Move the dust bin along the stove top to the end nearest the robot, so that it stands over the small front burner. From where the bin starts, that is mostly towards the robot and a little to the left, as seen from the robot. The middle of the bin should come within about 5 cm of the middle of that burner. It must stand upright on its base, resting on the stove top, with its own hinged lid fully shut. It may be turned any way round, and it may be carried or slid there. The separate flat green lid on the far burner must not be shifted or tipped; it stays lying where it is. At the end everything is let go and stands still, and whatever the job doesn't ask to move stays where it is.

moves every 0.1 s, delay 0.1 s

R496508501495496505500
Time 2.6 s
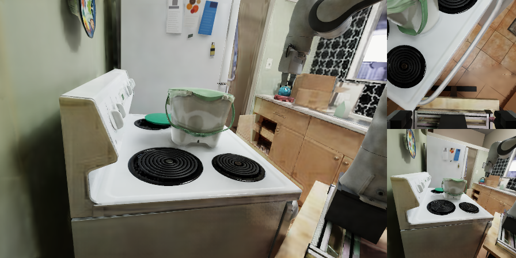C519 R592513439500600498565501576078e679426365

R492516502489493510500
R488524502484490515500
R486533503482490518500
R482539503481491519493
R480542503482492519493
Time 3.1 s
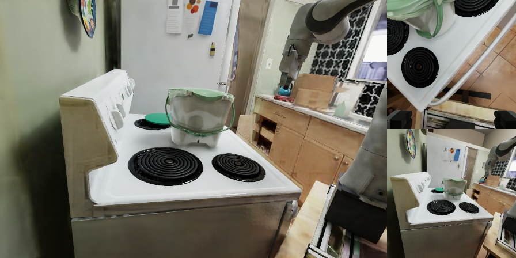C519 R589516439485598484556522580075e679425371

R478542503483494519495
R477543504484496520500
R476543505486499520493
R476542506487501521500
R475541507490503521494
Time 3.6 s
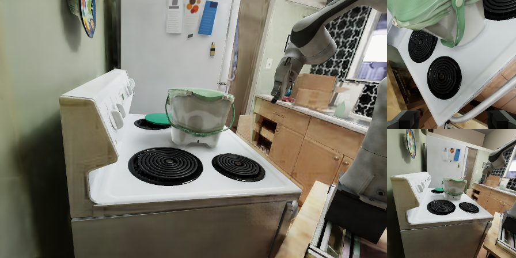C519 R582529439459583462541554573062e672422386

R475540509492505521500
R475539511495507520500
R475538511496508520500
R476536510498508520500
R477534509499509521500
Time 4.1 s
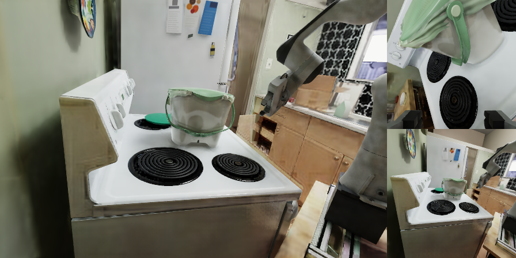C519 R573540440432561460528573563059e655421398

R478532509502510521500
R480531509503510521500
R481529508505511521500
R484527508506510519500
R490523508506508514500
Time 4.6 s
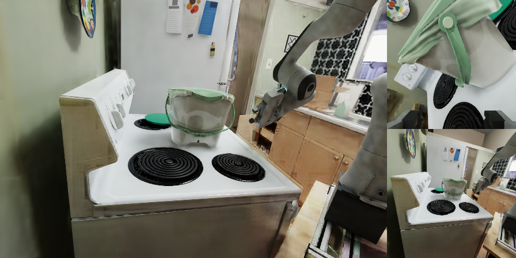C519 R565547441413539470515579560059e637424403

R492520507506507512500
R492517506506507512500
R492514505506507512500
R495514503505506509500
R496515502505506510500
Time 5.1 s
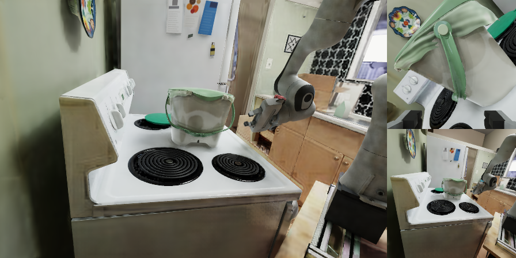C519 R561551443405523482507577564059e624429407

R496514501506507511500
R495515501507508513500
R498515499506506509500
R501514499504504505500
R503511499502502502500
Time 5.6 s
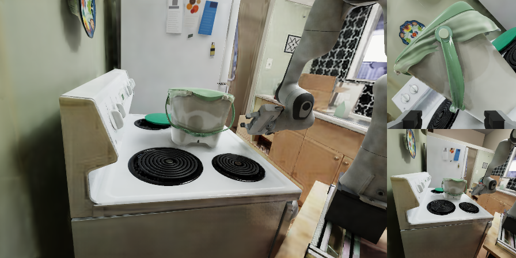C519 R559554443401510491501573568059e615435410

R502506501
R501504501
R501504501
R501505500
R501505499
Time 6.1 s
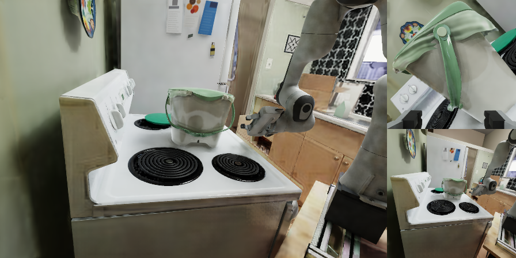C519 R559555444401509492501573569059e614436411

R501504499
R500503499
hold
hold
hold
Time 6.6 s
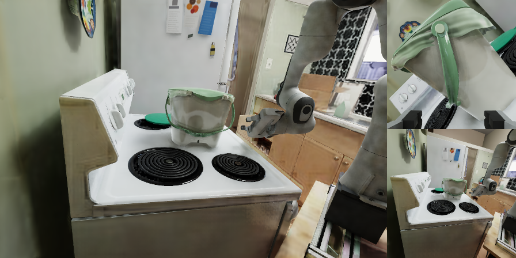C519 R559556443401509492501572569059e612437412

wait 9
R485500499500502500500
R471500497500503500500
R471501496
R468503494
R468504496499501498500
R468502492498501498492
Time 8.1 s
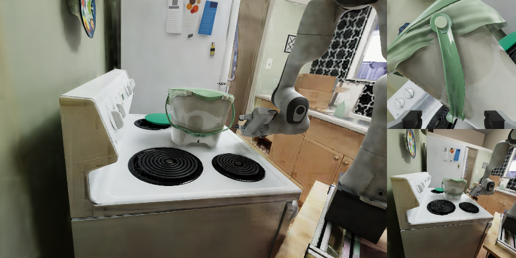C519 R551556442400506496501571570059e611437410

R468499486496501498492
R475492476488501498494
R483486469480502498500
R490476468475503499493
R497467469472504499500
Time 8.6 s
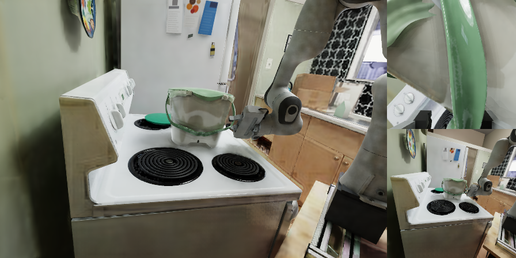C519 R541555437400506496503576565041e609437406

R503460474471504498500
R507457478471504497500
R509457483471505495500
R510458486471505494500
R509460489472505492500
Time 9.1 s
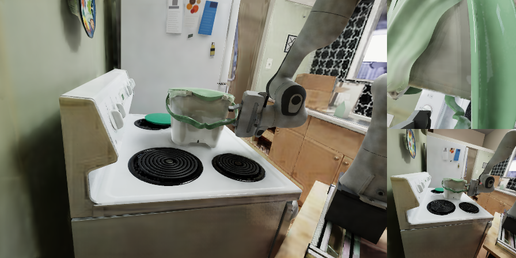C519 R538544429400509498508594532042e621429400

R508461491472505492500
R507463493473505491500
R507464495473504490500
R506466497474503488500
R503468499474502487500
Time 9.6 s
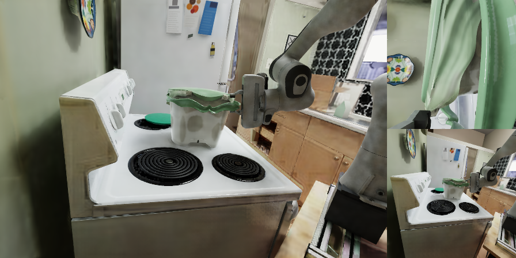C519 R538533428402520500520598498042e638422395

R501469502476502485500
R499471504477501484500
R498473506479502482500
R497475508480502481500
R496476510481504480500
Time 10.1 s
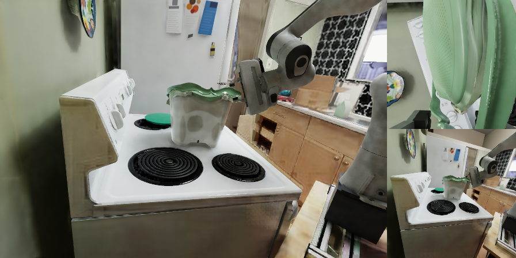C519 R538524430407537494537587469042e649420392

R496476511482505479500
R494476513484507478500
R493475513486508478500
R490475515488510478500
R489476515490510479500
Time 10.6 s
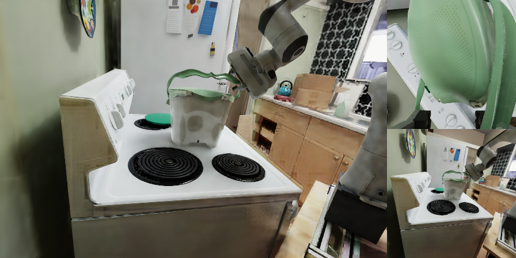C519 R535516435421560487557565449042e650420391

R492482512493509484500
R489483516493511485500
R488484520493513483500
R483483524490515481500
R478483525488515481500
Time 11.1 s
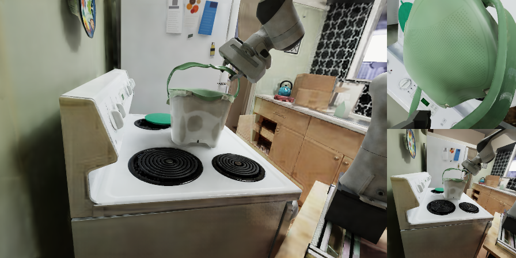C519 R531510437434574487563546438042e650420390

R473485526487515480500
R470488527487515480500
R467490527489515480500
R467492526491514481500
R470494523493512484500
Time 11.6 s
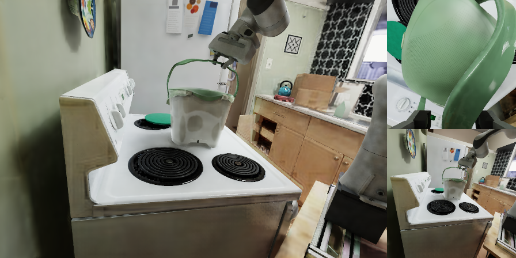C519 R522502443452586483558517420042e642421393

R473496521495511487500
R478498519497509489500
R483498518499508490500
R487498516499506491500
R489497515500506492500
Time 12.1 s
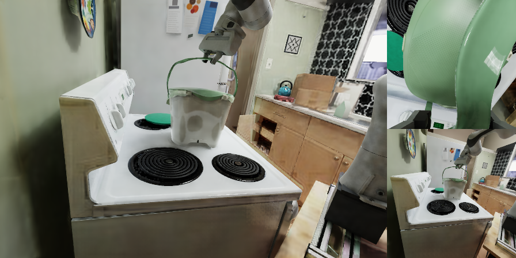C519 R513501447462590480551503414042e631424397

R491496515500505493500
R491496515501505493500
R492497515501505493500
R494497514501505494500
R497498513501504496500
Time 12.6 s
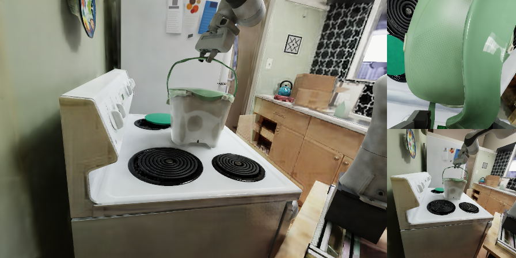C519 R509500448466592479548498412042e627426398

R499498512502503497500
R501498511502502497500
R502498510502502497500
R502498509502502497500
R502498508502502498500
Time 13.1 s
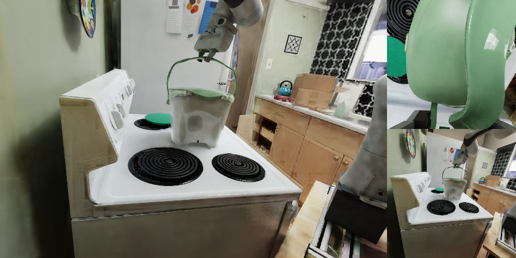C519 R509500450468592480546497411042e625427399

R501499506
R500500503
hold
hold
hold
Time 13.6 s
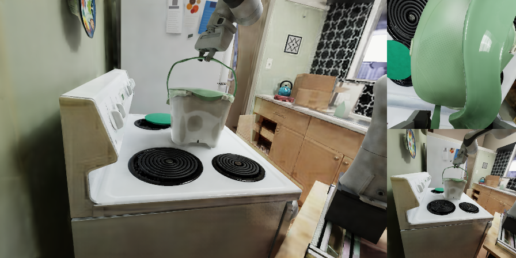C519 R509500452469593482545497411042e625427399

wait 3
R504499500500500500494
R507498501500500500494
R507499500500500500487
R506498499500500500487
R505498498500500500487
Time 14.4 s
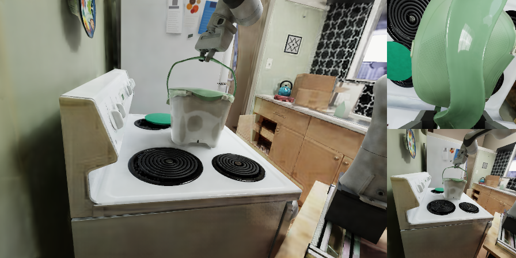C519 R509500452469593482544497410025e625427399

R505498497500499500489
R505498497500499500494
R505498497500499500490
R505498497500499500494
R505498497500499500494
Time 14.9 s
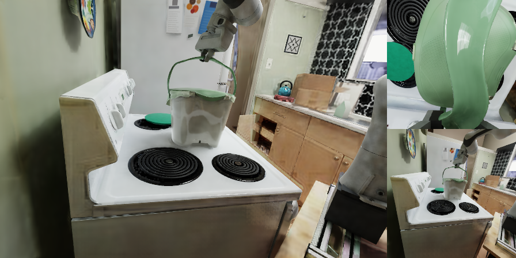C519 R509500452469593482544497410017e625427399

R505498497500500500494
R504498497500500501504
R504492497
R503485498
R501474499
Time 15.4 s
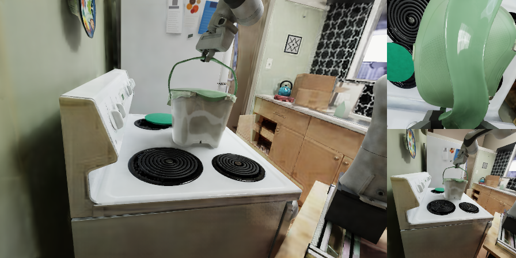C519 R511500452470594482545497411017e626427399

R499464500
R497467501
R495472503
R493481504
R492487504
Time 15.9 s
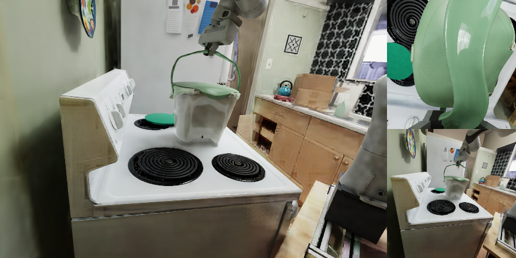C519 R513494451470594481546497411017e628425398

R491490504
R491490504
R492491504
R493493503
R494497503
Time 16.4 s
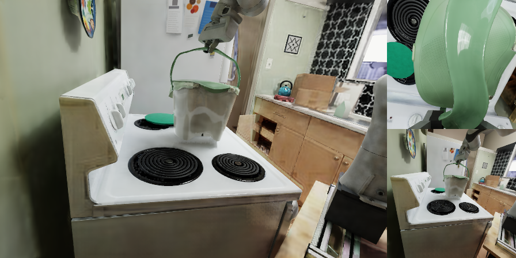C519 R512491451469593482545498411017e629425398

R496501502
R497504502
R498504501
R499503501
hold
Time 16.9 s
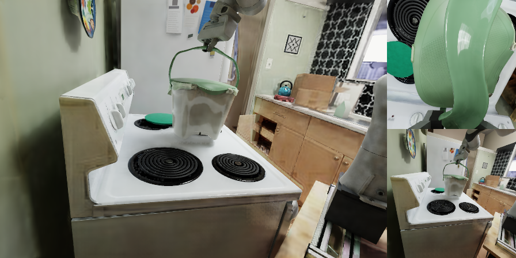C519 R511491452469593482544498410017e628426398

hold
R501498500
hold
hold
hold
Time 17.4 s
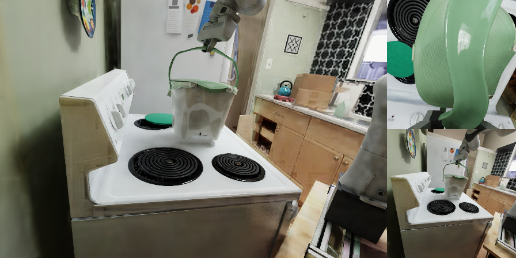C519 R510491452469593482544498410017e627426399

hold
hold
R504499496500498500500
R506499492500496500500
R513499483500492500500
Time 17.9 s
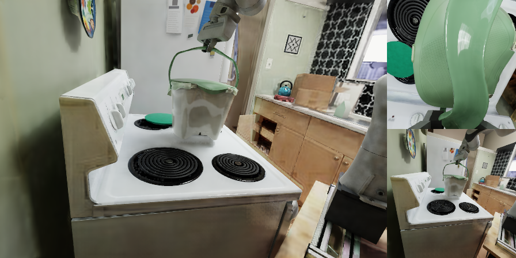C519 R510491452469593482544498410017e628426398

R520499474500488500500
R528499464500484500500
R535499456500481501500
R532499461501484501500
R534500460501484501500
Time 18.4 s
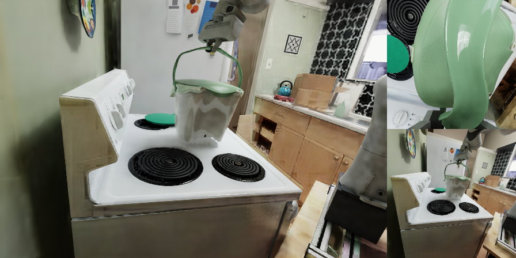C519 R515491445473593477556496417017e632424397

R536501458501483501500
R535502460501483501500
R537502457501482501500
R538502456501481501500
R538501457501481501500
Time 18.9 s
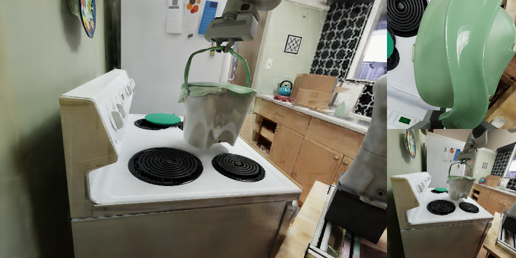C519 R524491432477593472571496429017e642421392

R539501456501480501500
R539501455501480501500
R537502459501482501500
R537502458501481502500
R538502457501480502500
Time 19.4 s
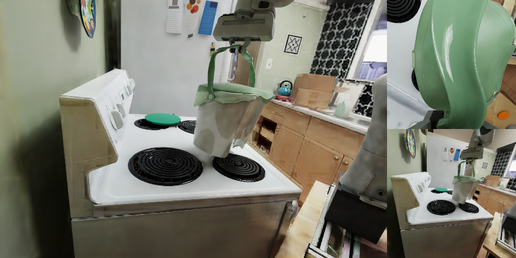C519 R535490418484593468584496446015e652420388

R532502464501484502504
R531503466501485502504
R529505471501487501500
R526505477501489501500
R522508480501490501504
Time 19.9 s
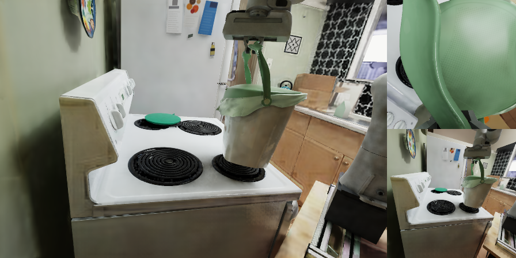C519 R543490408489593466592497460008e660420385

R519511483500492501500
R515510486500493501500
R512512489500495501500
R509512492500496501500
R508513493501497502500
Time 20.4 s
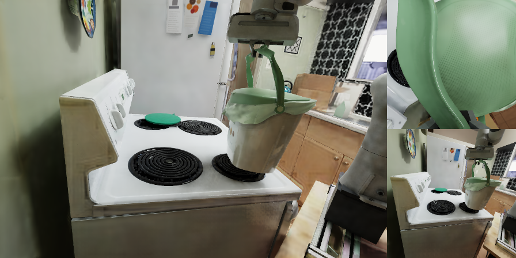C519 R547493404492593465594496467007e663420384

R506512494501497502500
R504512495501498502500
R502512496500498502500
R500512497500498502500
R500510496500498502500
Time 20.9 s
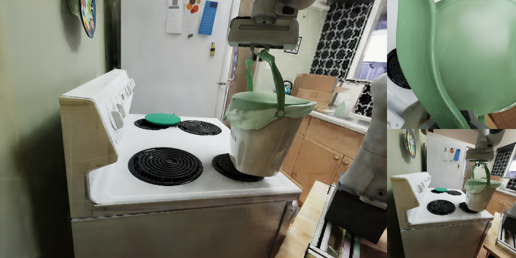C519 R548495404492593465595496468007e663420384

R500509496500498502500
R500508496500498502500
R500507496500498502500
R500507496500497502500
R500507496
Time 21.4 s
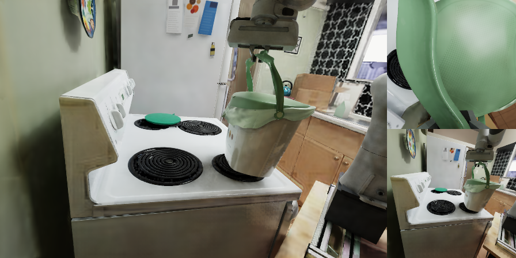C519 R548496404492593465595497468007e663420384

R501506495
R501504496
R500502497
hold
R499498499
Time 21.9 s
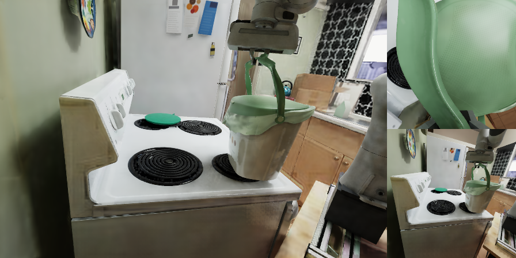C519 R548498403492594466595498470007e663420384

R500498500
R500498500
R500498500
hold
hold
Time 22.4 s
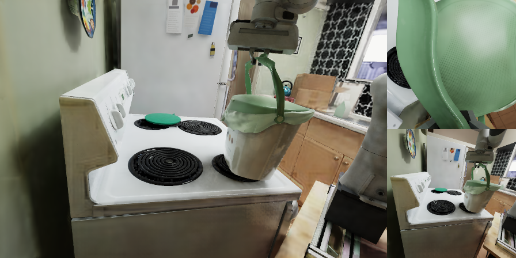C519 R548498403491593465595498470007e663420384

hold
hold
hold
hold
hold
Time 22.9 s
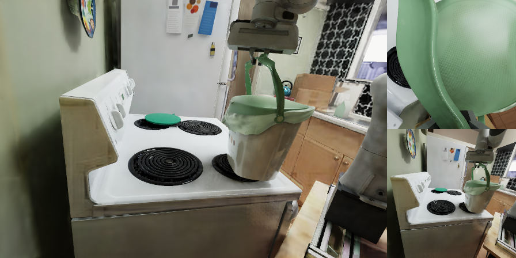C519 R548498403491593465595498470007e663420384

hold
hold
hold
hold
hold
hold
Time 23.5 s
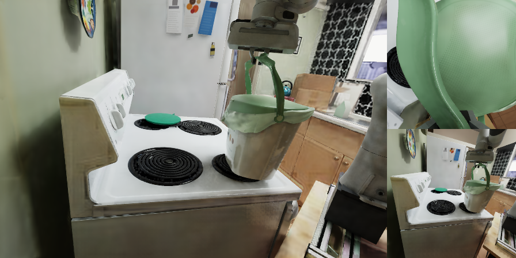C519 R548498403491593465595498470007e663420384

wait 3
R499496501500503499500
R497492502501505499500
R493491505502512499500
R490491507503518498500
R486495509505523498500
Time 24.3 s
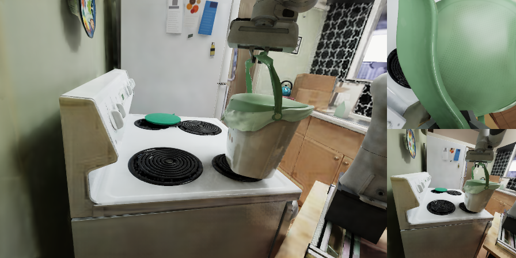C519 R547497403490593465595498467007e663420384

R484500511506525498500
R483504511507525498500
R484507512507524497500
R489509510506518497500
R491514509506513497500
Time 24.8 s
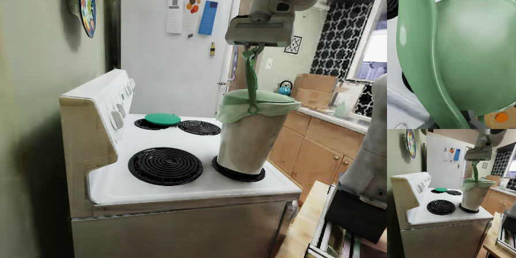C519 R542494406481594472580499441007e663420383

R492516508506511497500
R493516508506508497500
R494517506505506497500
R495517506505503497500
R496516505504503498500
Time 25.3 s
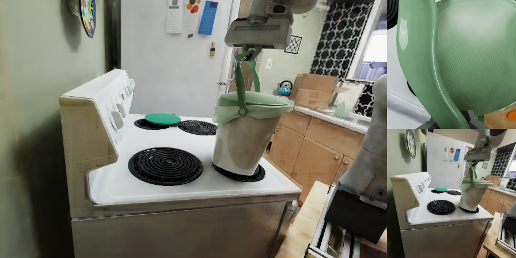C519 R541496407480595475575499433007e662420382

R496516505504502498500e488499495
R496517505504502498500e487499494
R495514504504502498500
R494512503503502499500
R494510503
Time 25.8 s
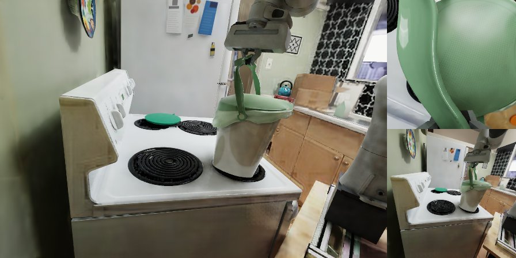C519 R541499408481596478574499432007e661420381

R494509502
R494509502
R494509502
R495508502
R497506501
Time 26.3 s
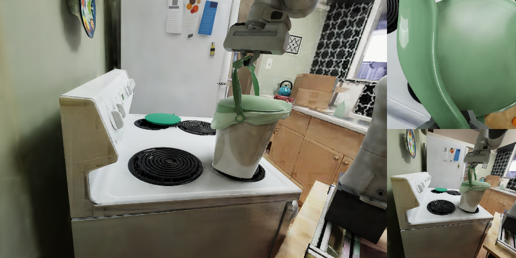C519 R541500408481596479573500432007e660420380

R498502501
hold
hold
hold
hold
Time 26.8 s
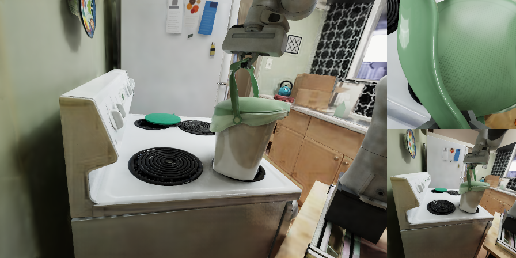C519 R540501408481596479573500431007e659420381

hold
R500499500500499500536
R500499500500499500536
R501499500500499500526
hold
R503503500
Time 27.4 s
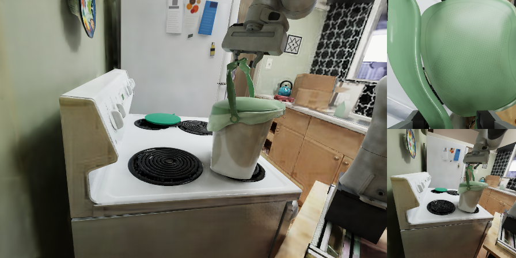C519 R539500408480596479573500431044e659420381

R504504500
R504504500
R503504500
R503504500
R510500496499492502500
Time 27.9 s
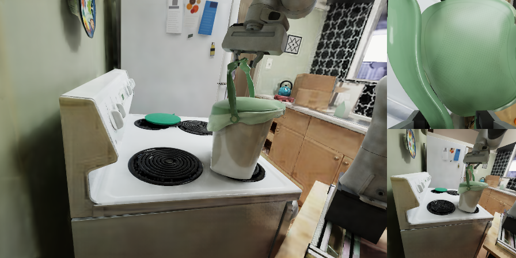C519 R539500408481596479573500431043e659420381

R517495492498484505500
R525492489496478508500
R530488485494476510500
R535489485493475511500
R537491486493475512500
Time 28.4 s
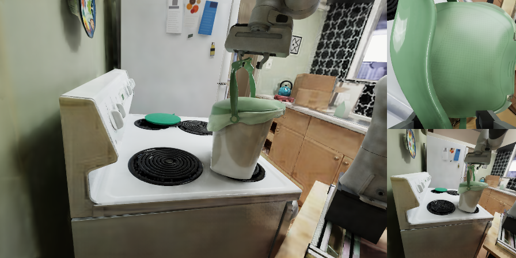C519 R544501407483595474584501446043e662420381

R537496491493475513500
R537500496492476514500
R537506502493479518500
R536509505493482522500
R535512505494484525500
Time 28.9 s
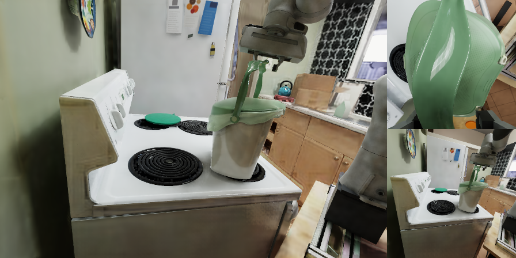C519 R558501408481590461597511477043e673422381

R533512503495485527500
R530513500495486528500
R528512498495486528500
R527513497494486527500
R525513496493486527500
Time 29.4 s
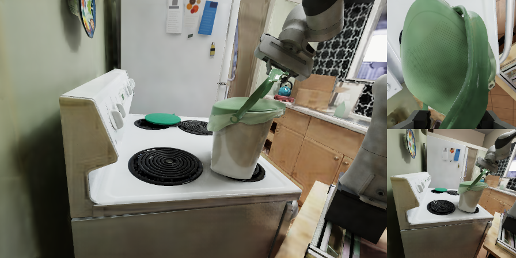C519 R570507412467579449593536496043e685425382

R522513496492487527500
R519513494491488528500e520510511
R516513493491489528500e516508512
R515513492492489528500
R513513492493490528500
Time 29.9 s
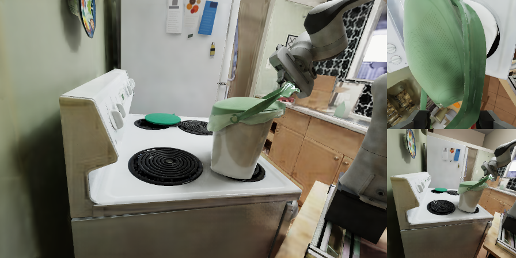C519 R579514413455562435577563507043e691428387

R511513492494491528500
R508514492495492529500
R507515493495493529500
R506518494496493528500
R505521496497494528500e475492529
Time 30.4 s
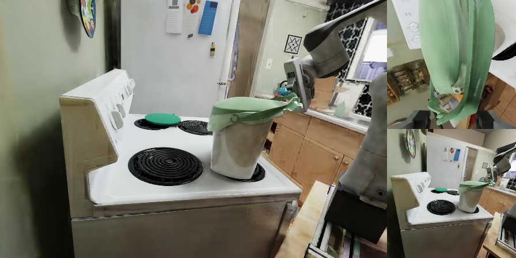C519 R585519411447543427553584510043e694430392

R504524498500495527500e464488531
R503527499502495526500
R502530500504495525500
R500531502506495525500
R497532505508496525500
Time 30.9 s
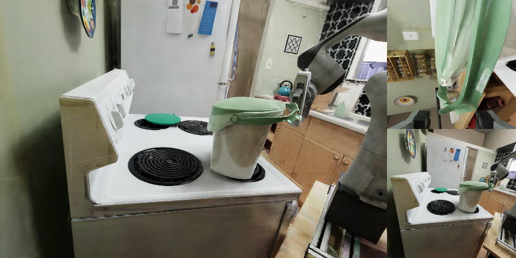C519 R589527409441519421514598513043e686429404

R495532508509496524500
R493533510511496523500
R490533511513496523500
R486531512514497524500
R484531512514497525500
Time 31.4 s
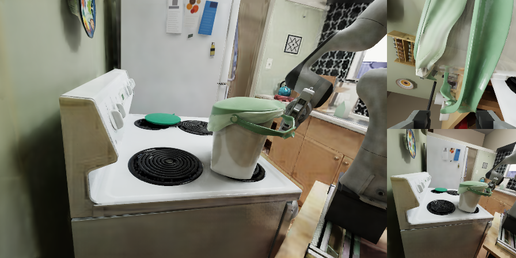C519 R589539410442510420483596524043e672430421

R480530515513497526500
R475530518512498526500
R470527524512498525509
R467525527513497524509
R475519531509498517510
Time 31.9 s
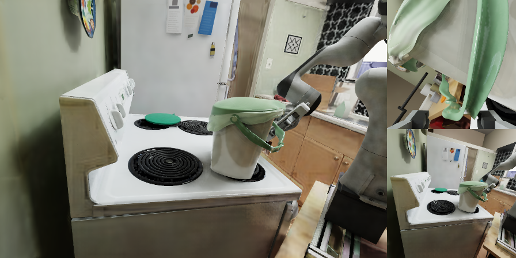C519 R584550416443511418457580541048e676443438

R484515533505499511500
R500506537502500506500
R511500537501500503500
R515495533
R520480534e518496488
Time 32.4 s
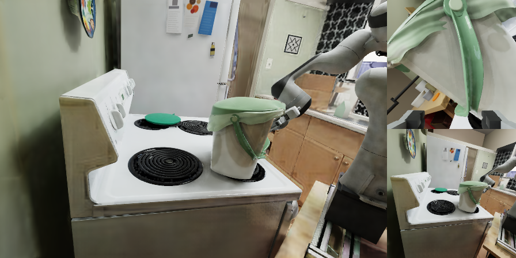C519 R581553426443510418447572545054e679452445

R524467536e519486478
R519471527
R513481517
R506492505501499497500
R500498498500498497500
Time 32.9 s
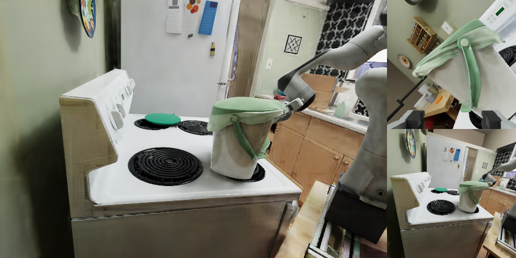C519 R588545438441507419446571545054e685450440

R499499497500498498500
R499500497500498498500
R499500497
R499500498
hold
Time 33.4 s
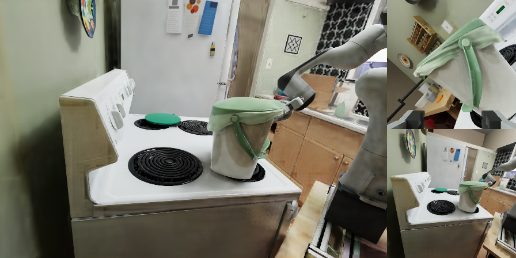C519 R588544438443508419446572545054e685449440

hold
hold
hold
hold
hold
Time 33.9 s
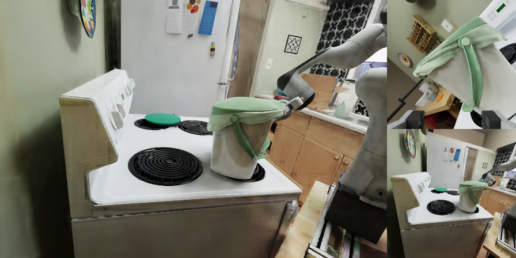C519 R588544438443508418447572544054e685449439

hold
hold
hold
hold
hold
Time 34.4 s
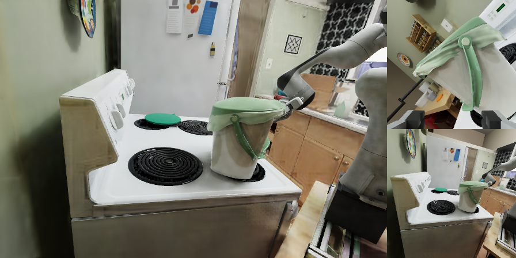C519 R588544438443509418447572545054e684448439

hold
hold
hold
hold
hold
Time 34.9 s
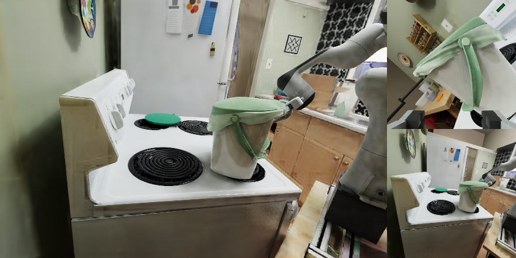C519 R588544438443509418447572544054e684448439

hold
hold
hold
hold
hold
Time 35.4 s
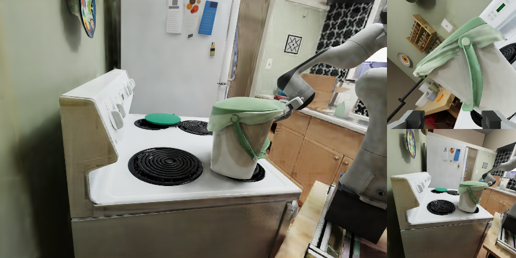C519 R588544438443509418447572544054e684448439

done
